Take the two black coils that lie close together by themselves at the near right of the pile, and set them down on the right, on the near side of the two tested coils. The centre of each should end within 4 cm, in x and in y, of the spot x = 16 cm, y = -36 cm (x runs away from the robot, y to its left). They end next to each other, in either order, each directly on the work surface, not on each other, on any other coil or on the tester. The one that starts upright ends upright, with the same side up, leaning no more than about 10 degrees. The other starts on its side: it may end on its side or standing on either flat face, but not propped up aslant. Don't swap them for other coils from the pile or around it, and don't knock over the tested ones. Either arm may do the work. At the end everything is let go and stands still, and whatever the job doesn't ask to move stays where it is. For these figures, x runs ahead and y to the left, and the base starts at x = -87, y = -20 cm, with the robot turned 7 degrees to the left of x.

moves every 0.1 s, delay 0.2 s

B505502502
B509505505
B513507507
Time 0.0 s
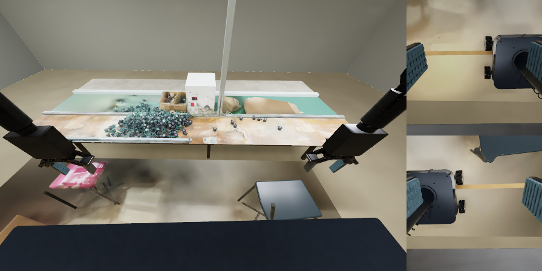C545 R607615320498600499600502498086 L391614316502600501600498502085 E500545

B516509507
B516510509
B516510510
B516510510
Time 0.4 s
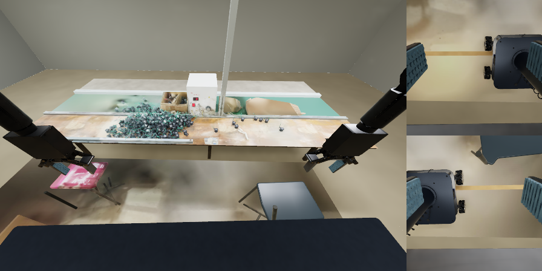C545 R607611322498600499600502499086 L391610317502600501600498503085 E500545

B516509510
B516509510
B517509510
B517510510
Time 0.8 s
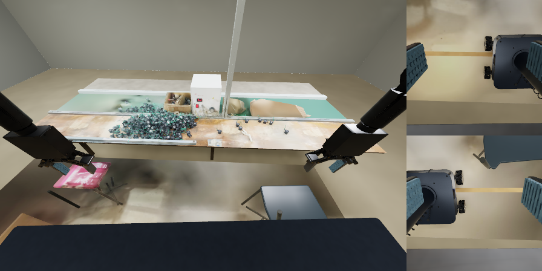C545 R608618318498600499600502498086 L392617316502600501600498502085 E500545

B517510510
B516510509
B516510510
B516509510
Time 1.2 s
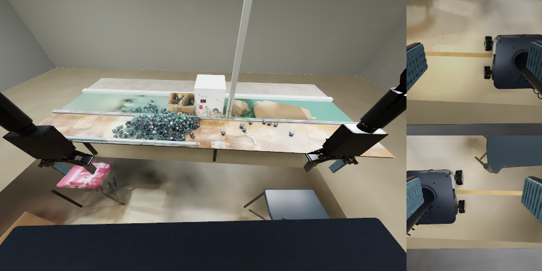C545 R607615316498600499600502499086 L391613312502600501600498503085 E500545

B516509510
B516509510
B516509510
B517510510
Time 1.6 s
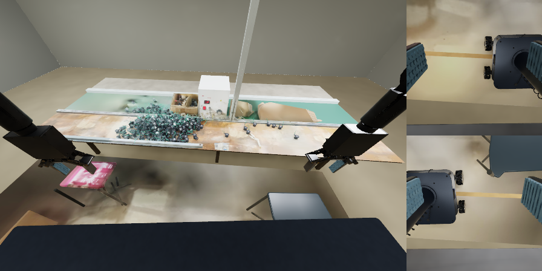C545 R605615318498600499600502499086 L389614313502600501600498503085 E500545

B517510509
B517510509
B517510510
B516509510
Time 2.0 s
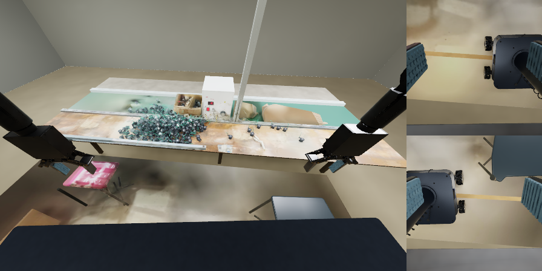C545 R612613317498600499600502499086 L396611312502600501600498503085 E500545

B516509510
B516509510
B516509510
B516510509
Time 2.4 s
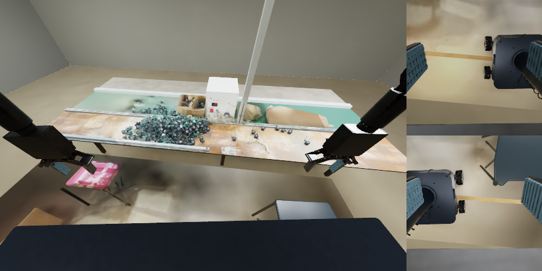C545 R607617317498600499600502498086 L391616313502600501600498502085 E500545

B516510509
B517510510
B517509510
B517509510
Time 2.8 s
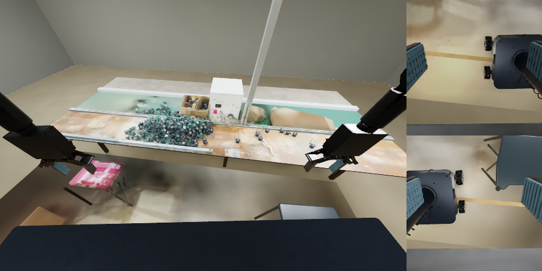C545 R607617318498600499600502499086 L391616313502600501600498503085 E500545

B516509510
B516510510
B516510510
B516510509
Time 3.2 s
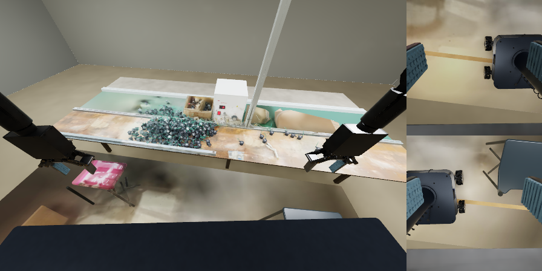C545 R607617319498600499600502499086 L391615315502600501600498503085 E500545

B517509510
B517509510
B517509510
B516509510
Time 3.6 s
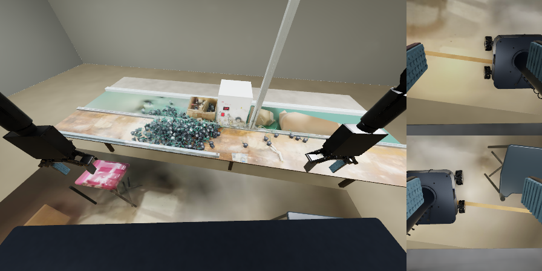C545 R611616319498600499600502499086 L395614315502600501600498503085 E500545

B516510510
B516510510
B516510510
B517509509
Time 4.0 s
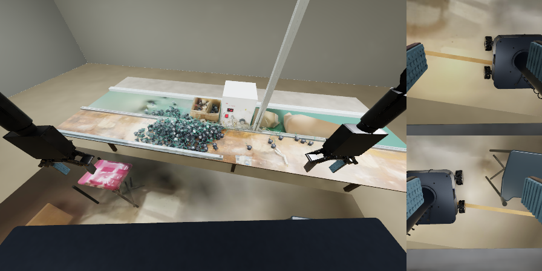C546 R608616318498600499600502499086 L392615312502600501600498504085 E500545

B517509509
B517509510
B516509510
B516510510
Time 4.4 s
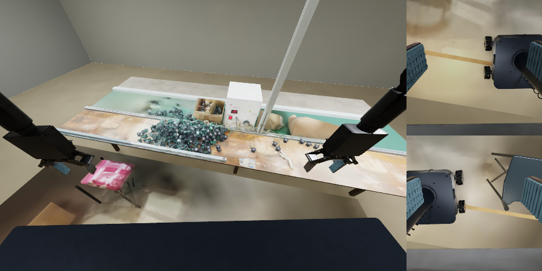C545 R605617317498600499600502500086 L389616310502600501600498504085 E500545

B516510510
B516510510
B517509510
B517509509
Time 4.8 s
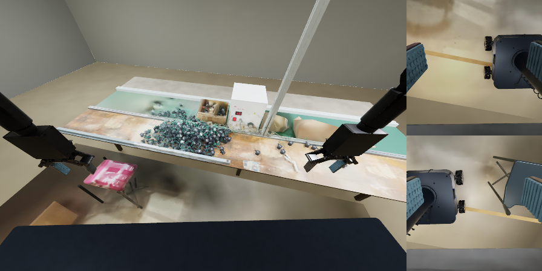C545 R606617318498600499600502499086 L390616315502600501600498503085 E500545

B517509510
B517509510
B516510510
B516510510
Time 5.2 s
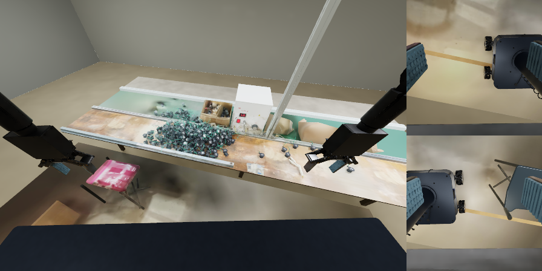C545 R609611320498600499600502499086 L393610315502600501600498503085 E500545

B516510510
B516509510
B517509509
B517509509
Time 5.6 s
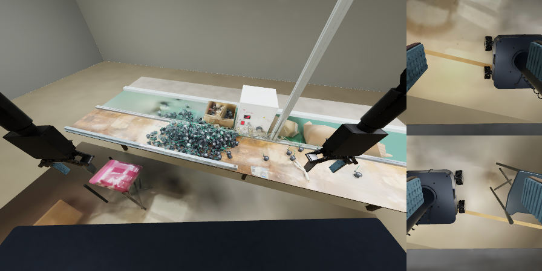C545 R608610317498600499600502498086 L392609313502600501600498503085 E500545

B517509509
B517509510
B516509510
B516510510
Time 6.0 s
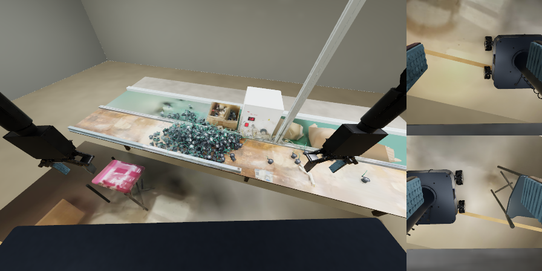C545 R610618318498600499600502499086 L394616313502600501600498503085 E500545

B516510510
B516510510
B517509510
B517509510
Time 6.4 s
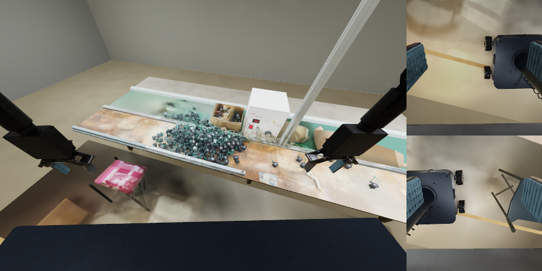C546 R606615318498600499600502499086 L390614313502600501600498503085 E500545

B517509510
B517509509
B516509509
B516509510
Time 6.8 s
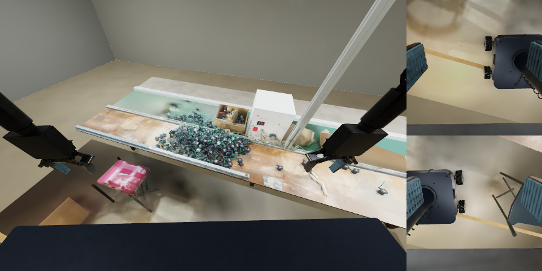C545 R605614319498600499600502498086 L389613316502600501600498502085 E500545

B516510510
B516510510
B517510510
B517509510
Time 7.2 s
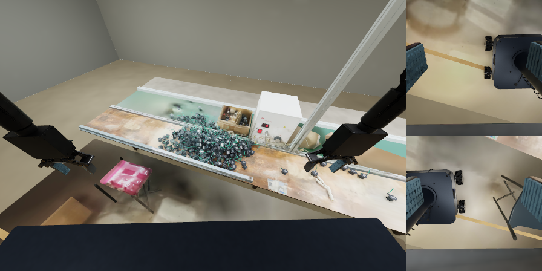C545 R607617317498600499600502498086 L391615314502600501600498503085 E500545

B517509510
B517509510
B516509509
B516509509
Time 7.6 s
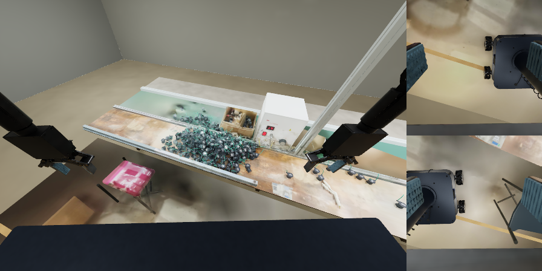C546 R606617317498600499600502498086 L390615314502600501600498502085 E500545

B516509510
B517509510
B517510510
B517510510
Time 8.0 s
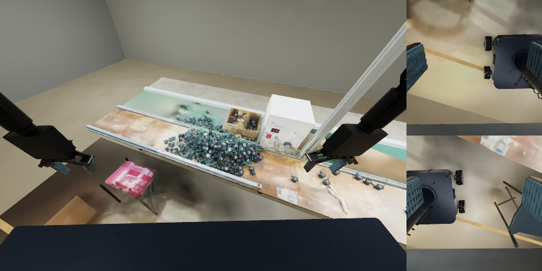C545 R605614320498600499600502499086 L389613316502600501600498503085 E500545

B517510510
B517509510
B516509510
B516509510
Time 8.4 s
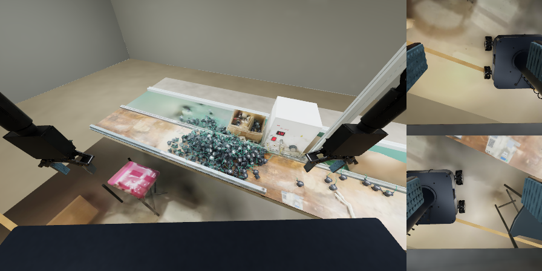C545 R607615320498600499600502499086 L391614315502600501600498504085 E500545

B516509509
B517509509
B517509510
B517509510
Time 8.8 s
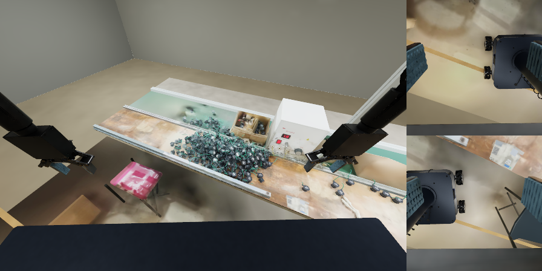C545 R608615318498600499600502498086 L392613315502600501600498503085 E500545

B517509510
B516510510
B516510510
B516510509
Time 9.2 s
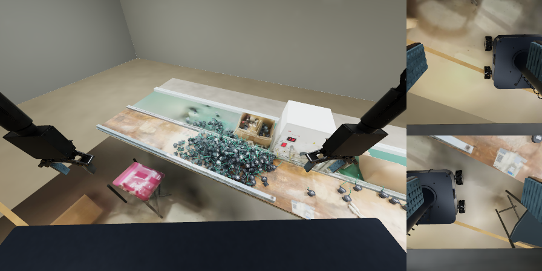C546 R606615313498600499600502497086 L390613313502600501600498501085 E500545

B512507507
B508504504
hold
hold
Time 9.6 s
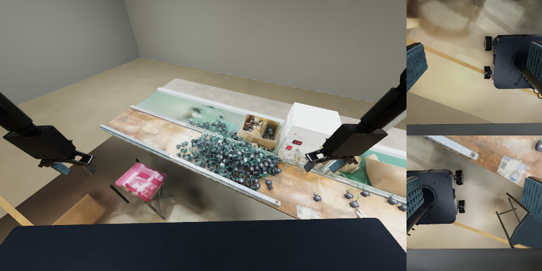C545 R605620321498600499600502499086 L389618316502600501600498503085 E500545

hold
hold
R500505505
R500517517500498500500
R499534532500495501500
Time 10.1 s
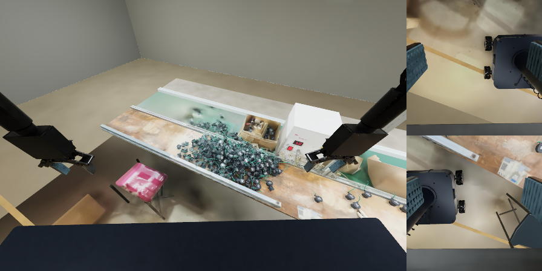C546 R607615318498600499600502499086 L391613314502600501600498503085 E500545

R498552542500493501500
R498569545500492500500
R497585543500490499500
R496596535500488498500
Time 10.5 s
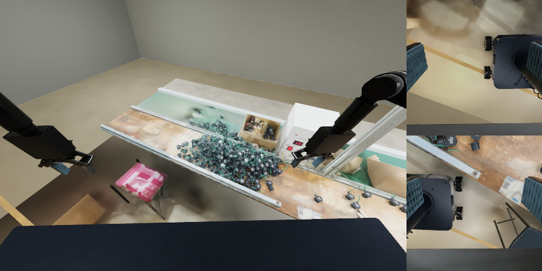C546 R606632333497600499600503507086 L391613314502600501600498503085 E500545

R495601524500487498500
R493597512500488499500
R492587502500489499500
R493568495499491499500
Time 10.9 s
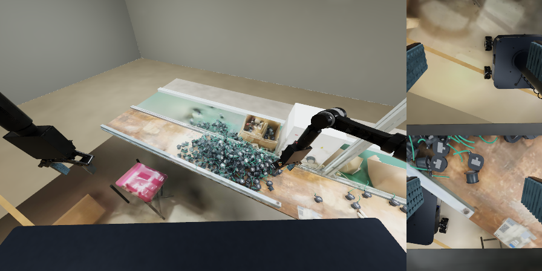C546 R605672348499600500597501525086 L391613313502600501600498503085 E500545

R495540494499494500500
R498516496
R500503499
hold
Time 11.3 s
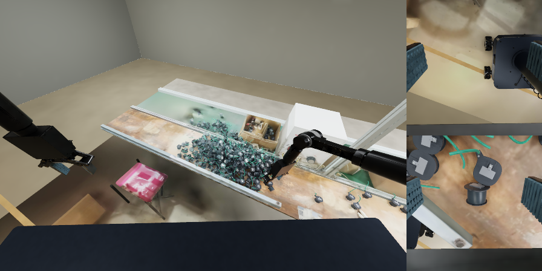C546 R602696347500600500593501536086 L391613314502600501600498503085 E500545

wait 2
R502501496500501500495
R505502491500501500495
R506503490500501500491
R506505490500502499491
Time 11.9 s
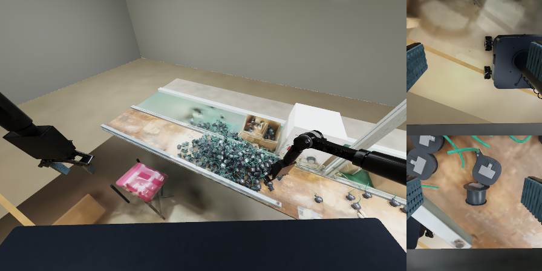C546 R603696346499600500593501536083 L391613314502600501600498503085 E500545

R505507492500502499491
R504509493500501500491
R503510495500500500491
R502512497500500500491
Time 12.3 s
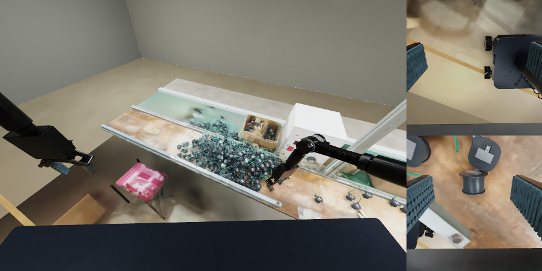C546 R605699342500600500594500533069 L391613314502600501600498503085 E500545

R500512498500500500491
R500512499500500500495
R500512500
R500513500
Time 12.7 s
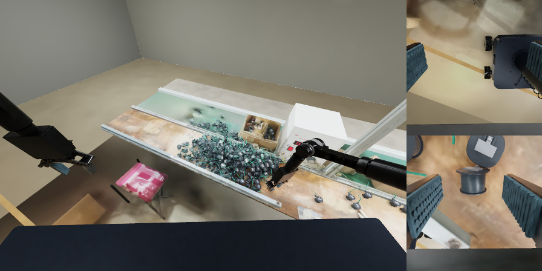C546 R606703341500600500594500533055 L391613314502600501600498503085 E500545

R500510500
R500508499
R499504500500500500495
R500501500500500500495
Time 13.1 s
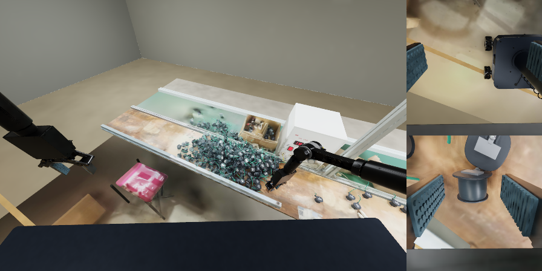C546 R606708341500600500594500533054 L391613314502600501600498503085 E500545

R500500500500500500491
R500500500500500500491
R500500500500500500491
R500500500500500500491
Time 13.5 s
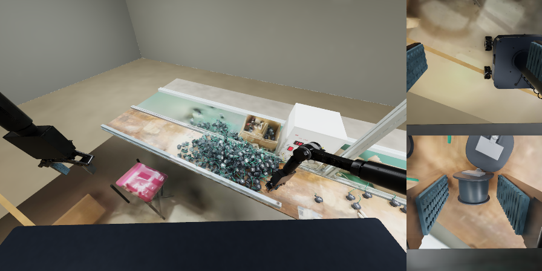C546 R606709341500600500594500533044 L391613314502600501600498503085 E500545

R500501500500500500491
R500501500500500500491
R500500500500500500491
R500500500500500500495
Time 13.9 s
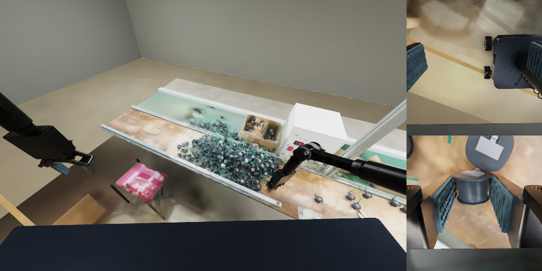C546 R606709341500600500594500533032 L391613314502600501600498503085 E500545

R500500500500500500495
R500494500500500500495
R500488500500500500506
R500486500
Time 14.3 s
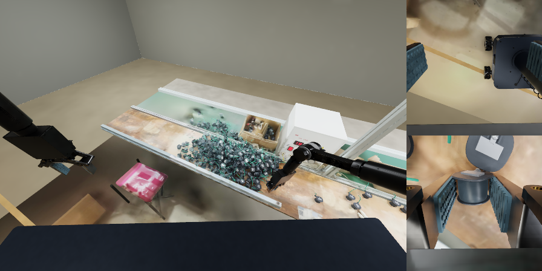C546 R606708341500600500594500533032 L391613314502600501600498503085 E500545

R500486500
R501486501
R500487501
R500486500
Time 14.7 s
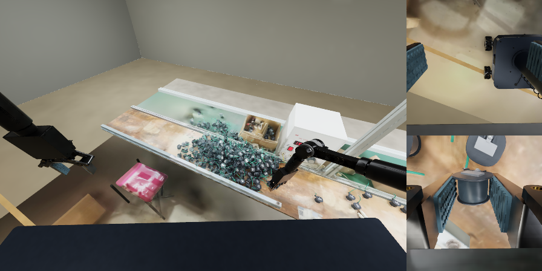C546 R606703341500600500594500534032 L391613314502600501600498503085 E500545

R500486500
R501486501
R500486501
R500486501
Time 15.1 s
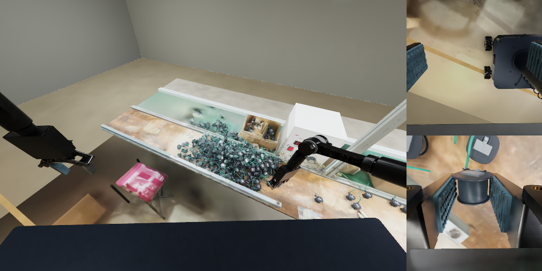C546 R606697341500600500594500534032 L391613314502600501600498503085 E500545

R500486500
R500486500
R500486500
R500486501
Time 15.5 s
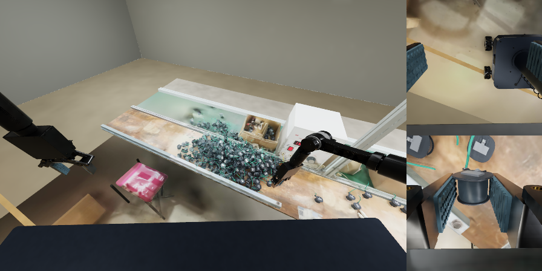C546 R606691341500600500594500534032 L391613314502600501600498503085 E500545

R500486501
R500486500
R500486500
R500492501
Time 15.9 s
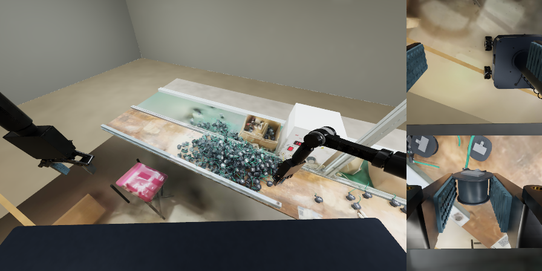C546 R606685341500600500594500534032 L391613314502600501600498503085 E500545

hold
hold
hold
R508504497499505501500
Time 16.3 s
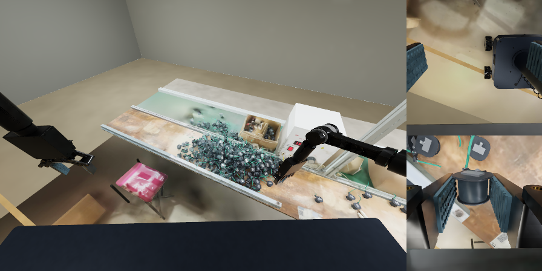C546 R606682341500600500594500534032 L391613314502600501600498503085 E500545

R532514492496519502500
R564524485493536503500
R593529476493550503500
R616527467494559502500
R632520459497562499500
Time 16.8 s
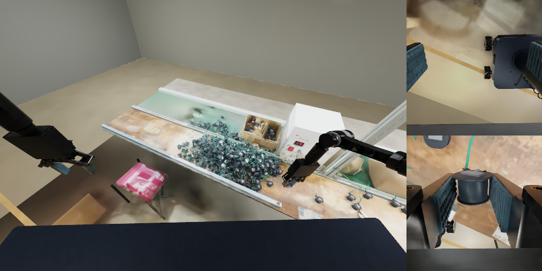C546 R625689337495600494600504494032 L391613314502600501600498503085 E500545

R641508451499560494500
R630495450501552493500
R606488456503540493500
R567490470502525494500
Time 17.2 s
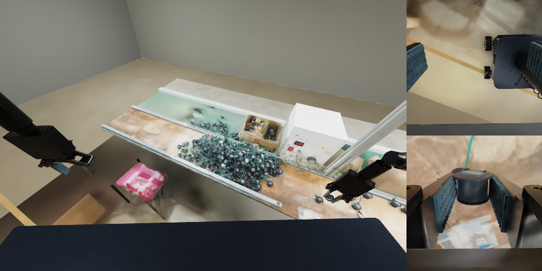C546 R682695321494600496557500418032 L391613314502600501600498503085 E500545

R526495488500509497500
R503499498
hold
hold
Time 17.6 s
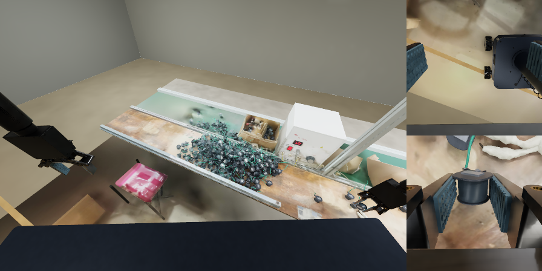C546 R706692311500600499529499404032 L391613313502600501600498503085 E500545

hold
hold
R501506499
R502511498
R501512496
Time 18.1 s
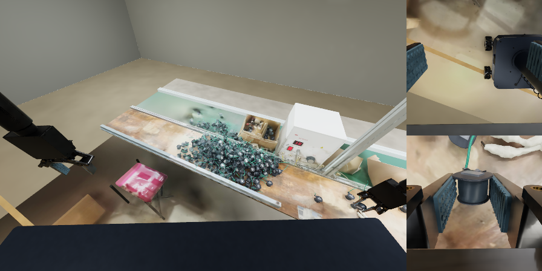C546 R705692311500600499529499404032 L391613314502600501600498503085 E500545

R502511494
R502511495
R502512496
R501513498
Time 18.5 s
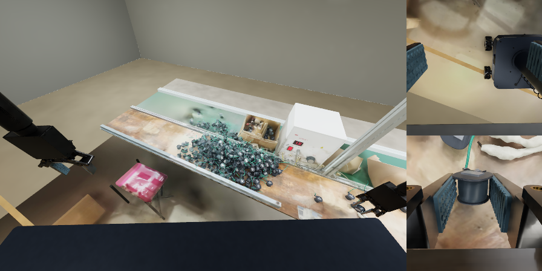C546 R706697309500600500529500404032 L391613314502600501600498503085 E500545

R500513499
R499513499
R499513500
R499513500
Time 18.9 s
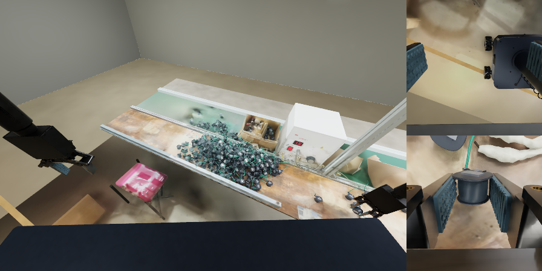C546 R707702309500600500529500404032 L391613314502600501600498503085 E500545

R499513500
R499510500
R499507500
R500504500500500500521
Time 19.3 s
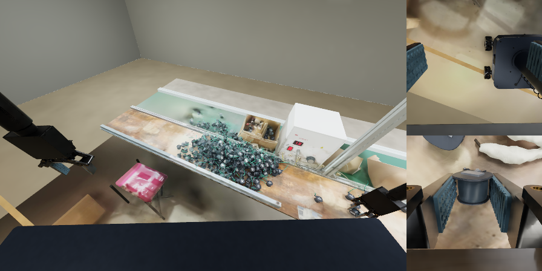C546 R707707309500600499529500404032 L391613314502600501600498503085 E500545

R500501499500500500521
R499501500500500501516
hold
hold
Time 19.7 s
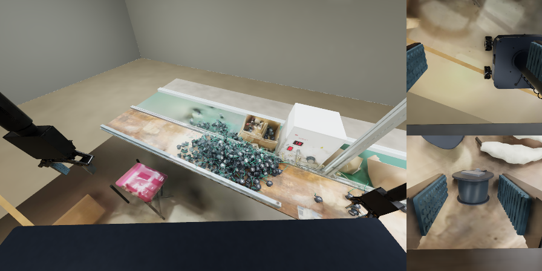C546 R707709309500600500529500404050 L391613314502600501600498503085 E500545

hold
hold
R500494500
R500488500
R501486500
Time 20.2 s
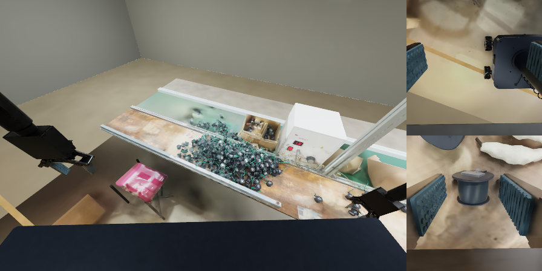C546 R707709308499600499529500404051 L391613314502600501600498503085 E500545

R501486500
R501486500
R501486500
R500486501
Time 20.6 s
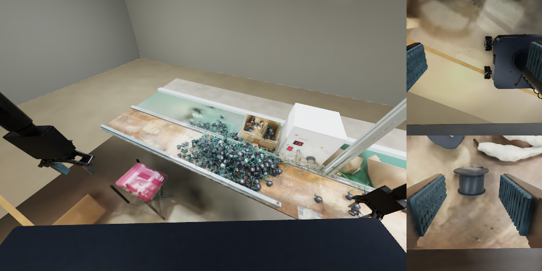C546 R707703308499600499529500404051 L391613314502600501600498503085 E500545

R500486501
R501486500
R501486500
R501486501
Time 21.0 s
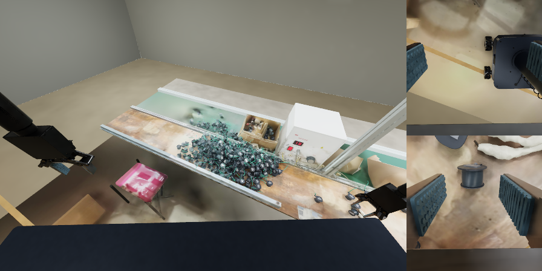C546 R707697308499600499529500404051 L391613314502600501600498503085 E500545

R500486501
R500486500
R501486500
R501486500
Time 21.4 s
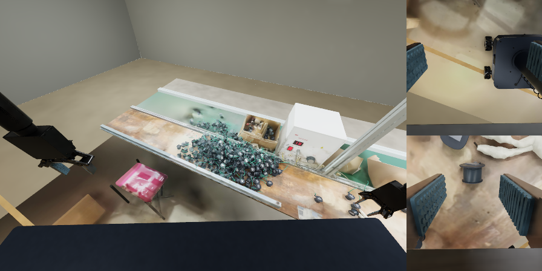C546 R707691308499600499529500404051 L391613314502600501600498503085 E500545

R501487500
R501493501
hold
hold
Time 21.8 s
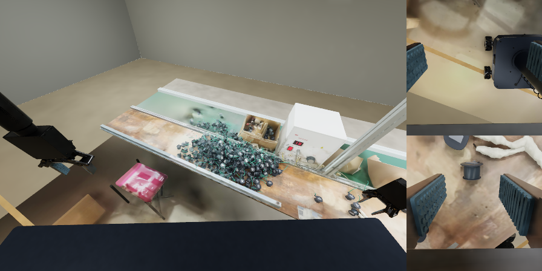C546 R707686308499600499529500404051 L391613314502600501600498503085 E500545

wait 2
R497501501
R490504505
R482508511499502501500
R473511516498503502500
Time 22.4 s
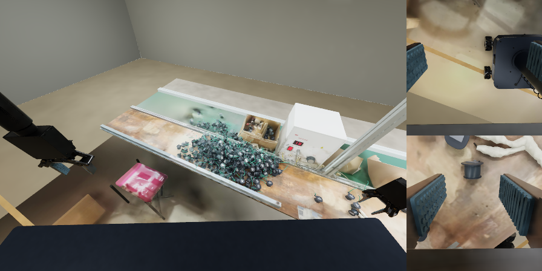C546 R706686309499600499529500404051 L391613314502600501600498503085 E500545

R464513521498503502500
R457514524498504501500
R450514527498505501500
R446514529498504501500
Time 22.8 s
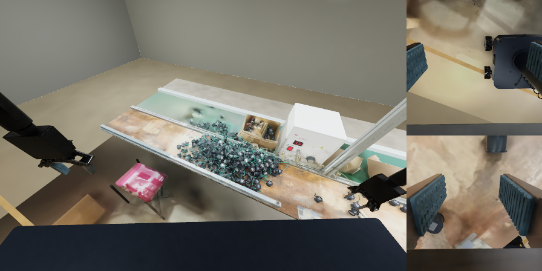C546 R693691316497600497523497403051 L391613314502600501600498503085 E500545

R442513529498504501500
R439511529498505501500
R437509529499505500500
R436506528500504499500
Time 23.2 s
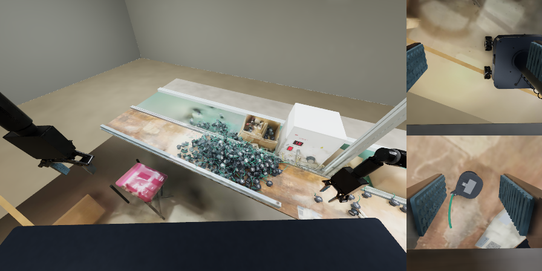C546 R669696327496600494514494401051 L391613314502600501600498503085 E500545

R437504527500504499500
R439502525500505499500
R441499523501504498500
R443498520502503498500
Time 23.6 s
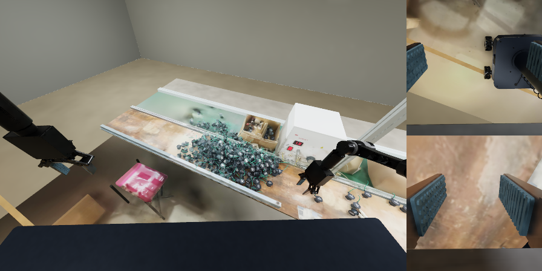C546 R642699338497600493504494400051 L391613314502600501600498503085 E500545

R448497517503503499500
R455496515503504499500
R461495513502503499500
R468496510502502499500
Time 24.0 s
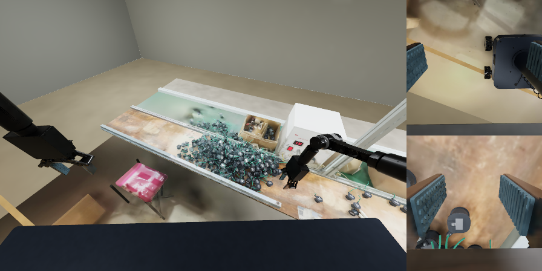C546 R619698345499600497497497400051 L391613314502600501600498503085 E500545

R477497507
R488498503
R495499501
hold
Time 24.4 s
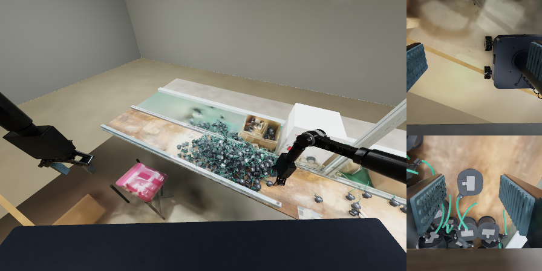C546 R606696349500600499494499400051 L391613313502600501600498503085 E500545

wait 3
R500508501
R499522502
R499524500
R499512499
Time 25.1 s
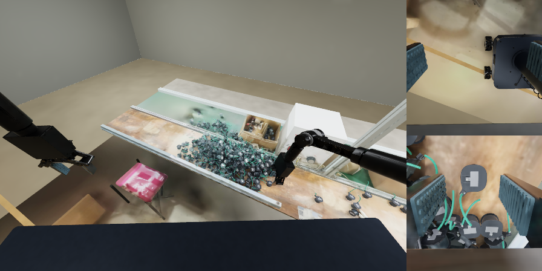C546 R606698350500600500494500400051 L391613314502600501600498503085 E500545

R499503500
hold
hold
hold
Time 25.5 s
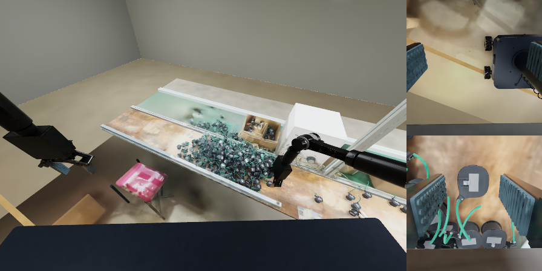C546 R605703350500600499494499400051 L391613314502600501600498503085 E500545

R501505499
R501509499501499500500
R500510499
R500511499
R500510499
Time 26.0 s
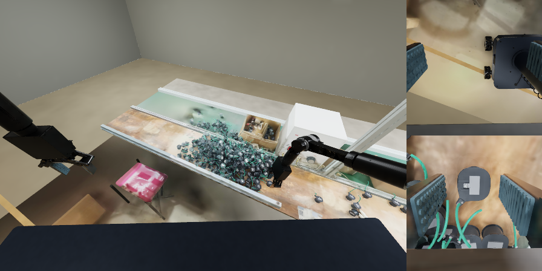C546 R606705350500600500494500400051 L391613314502600501600498503085 E500545

R500508500
R499504500500499500495
R499501500500500500495
R500500500500500500491
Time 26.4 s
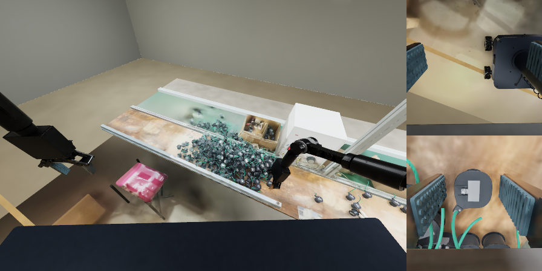C546 R606709350500600500495500400051 L391613314502600501600498503085 E500545

R500500500500500500491
R500500500500500500491
R500500500500500500491
R500500500500500500491
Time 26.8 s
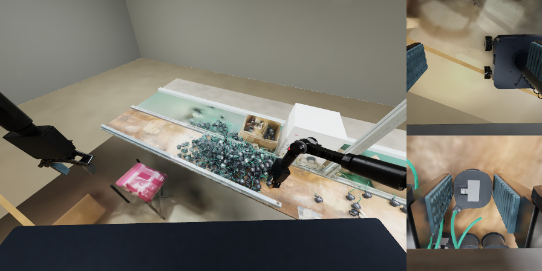C546 R606709350500600500495500400037 L391613314502600501600498503085 E500545

R500500500500500500491
R500500500500500500491
R500500500500500500495
R500500500500500500495
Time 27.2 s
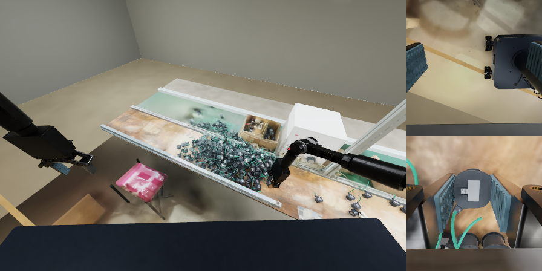C546 R606709350500600500495500400031 L391613314502600501600498503085 E500545

R500494500500500500495
R500488500500500500506
R500487500
R500487500
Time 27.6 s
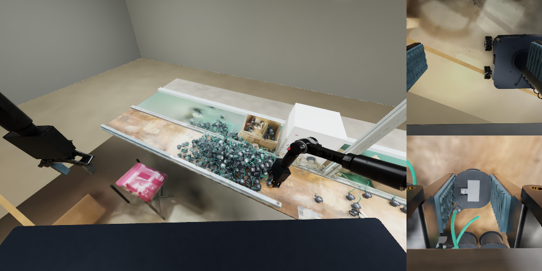C546 R606707349500600500495500400031 L391613314502600501600498503085 E500545

R500486501
R501486501
R501490500
R501490500
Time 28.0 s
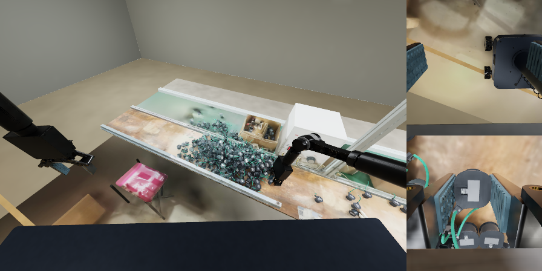C546 R606702349500600500495500400031 L391613314502600501600498503085 E500545

R500488500
R500486501
R500486500
R500486500
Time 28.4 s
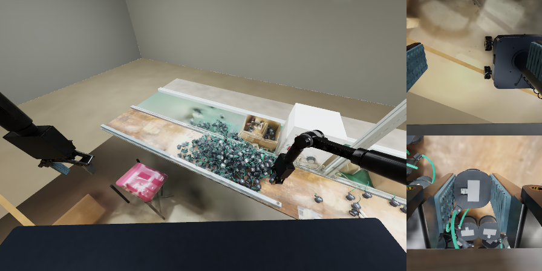C546 R606697349500600500495500400031 L391613314502600501600498503085 E500545

R500486500
R501491501
R501491501
R500487500
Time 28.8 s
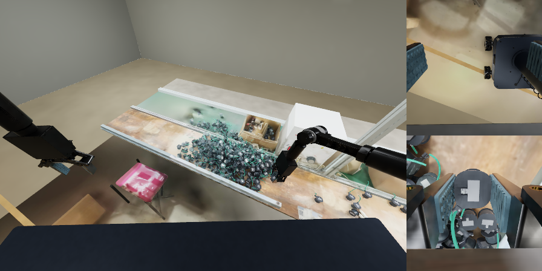C546 R606691349500600500495500400031 L391613314502600501600498503085 E500545

R500486500
R500486500
R500486500
R500486501
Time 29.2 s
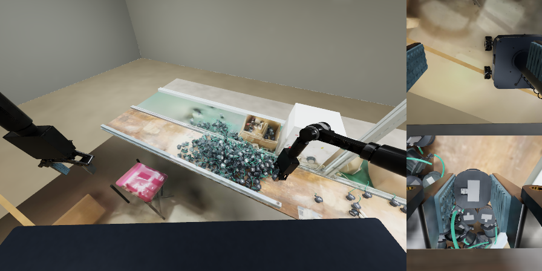C546 R606686349500600500495500400031 L391613314502600501600498503085 E500545

R500491501
R500497500
hold
hold
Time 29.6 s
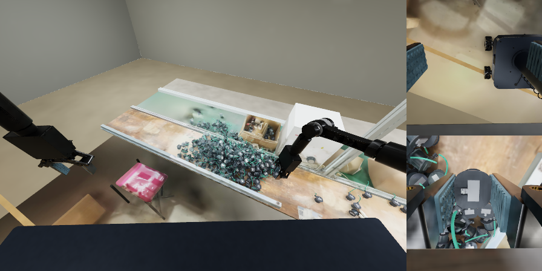C546 R606681349500600500495500400031 L391613314502600501600498503085 E500545

hold
R502501499
R508504497499499501500
R515508493498498502500
R522511489498497502500
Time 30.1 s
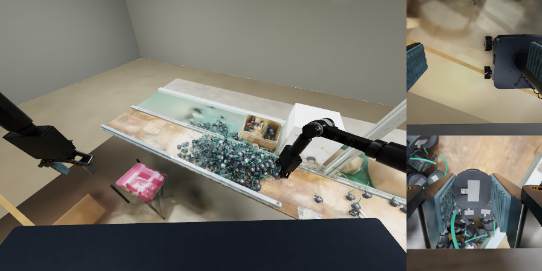C546 R607681349500600500496500400031 L391613314502600501600498503085 E500545

R529513486497496503500
R536515483497496503500
R542516480498497503500
R547516477499496503500
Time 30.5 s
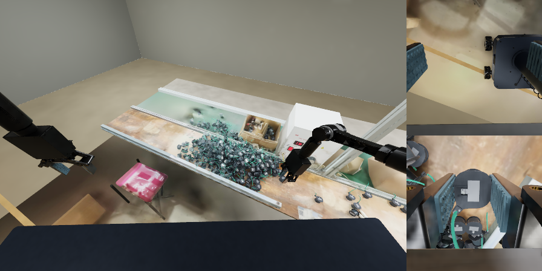C546 R617686345496600496502496400031 L391613314502600501600498503085 E500545

R552516475499495503500
R557514473500496502500
R559511471501496501500
R563509469501496501500
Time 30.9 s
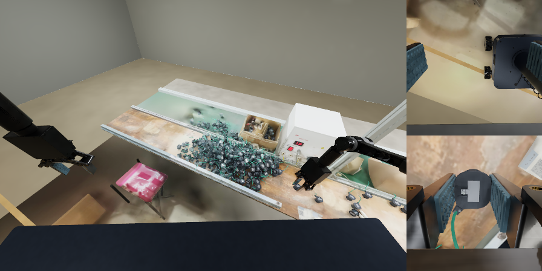C546 R638692336492599494511495401031 L391613314502600501600498503085 E500545

R563506468502496500500
R562502468502496498500
R561499468502496497500
R558497469502496497500
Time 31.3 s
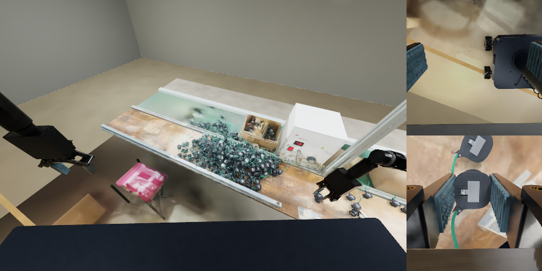C546 R664696323492600496520498402031 L391613314502600501600498503085 E500545

R553495470501496496500
R546493474501496496500
R537493479501497497500
R527494484501499497500
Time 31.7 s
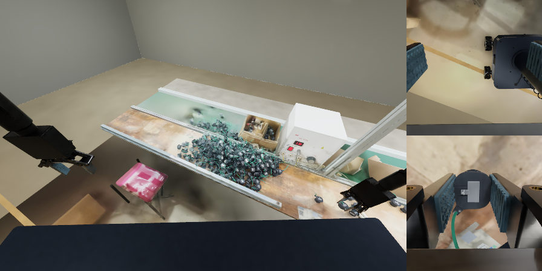C546 R688694312497600498527499404031 L391613314502600501600498503085 E500545

R515497491
R506499497
hold
hold
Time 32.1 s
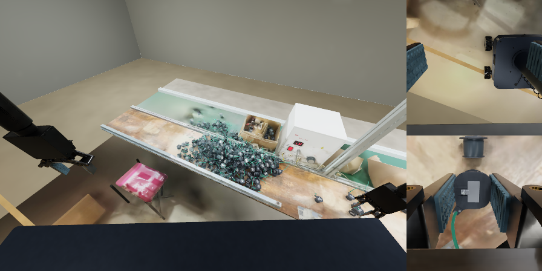C546 R699692306500600500529500404031 L391613314502600501600498503085 E500545

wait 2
R500505499
R500510500
R499512500
R499513500
R500513500
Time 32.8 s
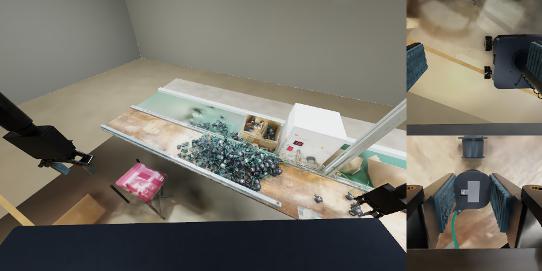C546 R699695306500600500529500404031 L391613314502600501600498503085 E500545

R500512499
R499512499
R499512500
R500512500
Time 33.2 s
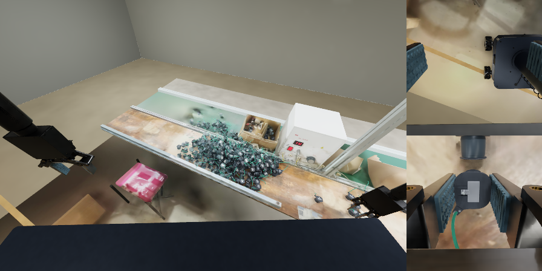C546 R699700306500600500529500404031 L391613314502600501600498503085 E500545

R500513500
R499513500
R499512500
R500509500
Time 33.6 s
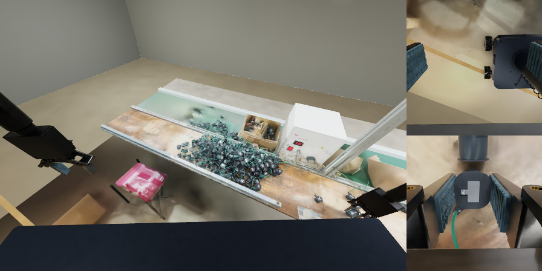C546 R699705306500600500529500404031 L391613314502600501600498503085 E500545

R500507499
R499504499500499500522
R499501500500499500522
R500500500500500500517
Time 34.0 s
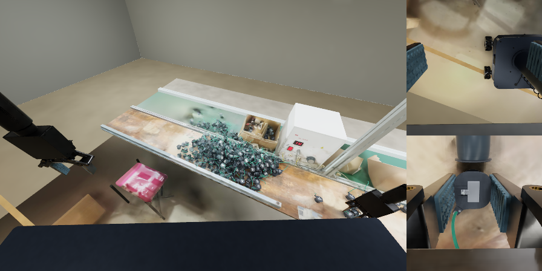C546 R699709306500600500529500404033 L391613314502600501600498503085 E500545

hold
hold
hold
hold
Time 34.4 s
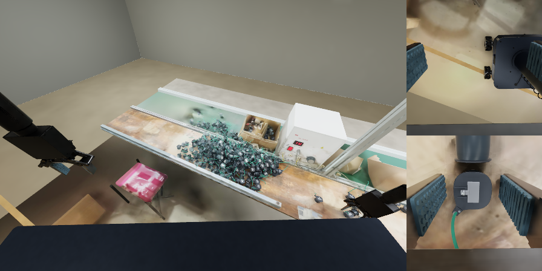C546 R699709306500600500529500404051 L391613314502600501600498503085 E500545

R500494500
R500488500
R501486500
R501486501
R500486501
R500489500
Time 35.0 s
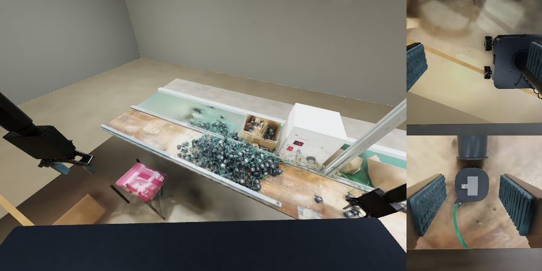C546 R698704306500600500529500404051 L391613314502600501600498503085 E500545

R501489500
R501487500
R500486500
R500486500
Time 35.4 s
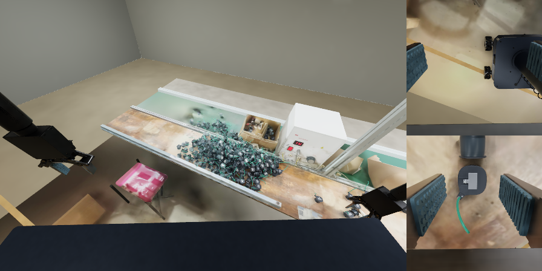C546 R699699306500600500529500404051 L391613314502600501600498503085 E500545

R501486501
R501488501
R500494500
hold
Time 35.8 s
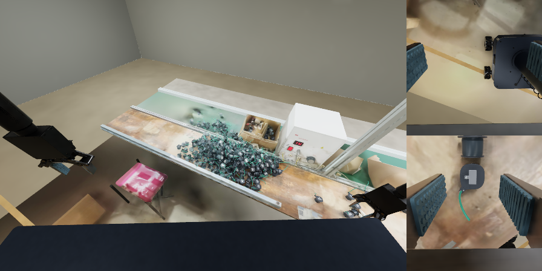C546 R699693306500600500529500404051 L391613314502600501600498503085 E500545

hold
hold
hold
hold
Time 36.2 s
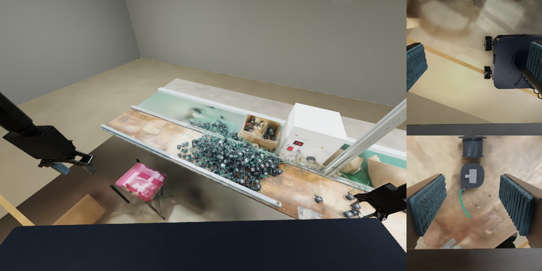C546 R699692306500600500529500404051 L391613314502600501600498503085 E500545

hold
hold
hold
hold
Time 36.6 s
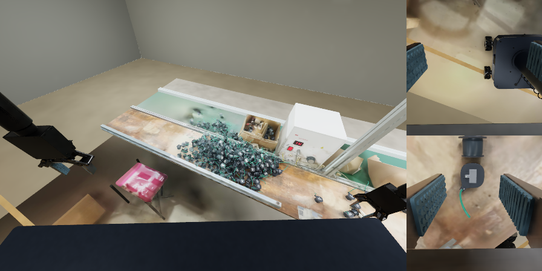C546 R699692306500600500529500404051 L391613314502600501600498503085 E500545

hold
hold
hold
hold
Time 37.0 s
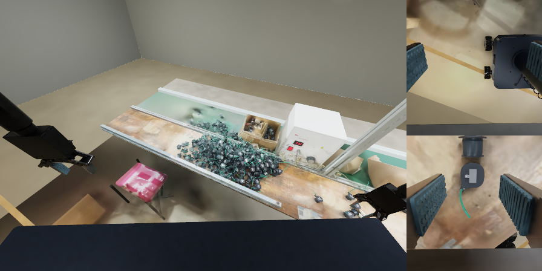C546 R699692306500600500529500404051 L391613314502600501600498503085 E500545

done
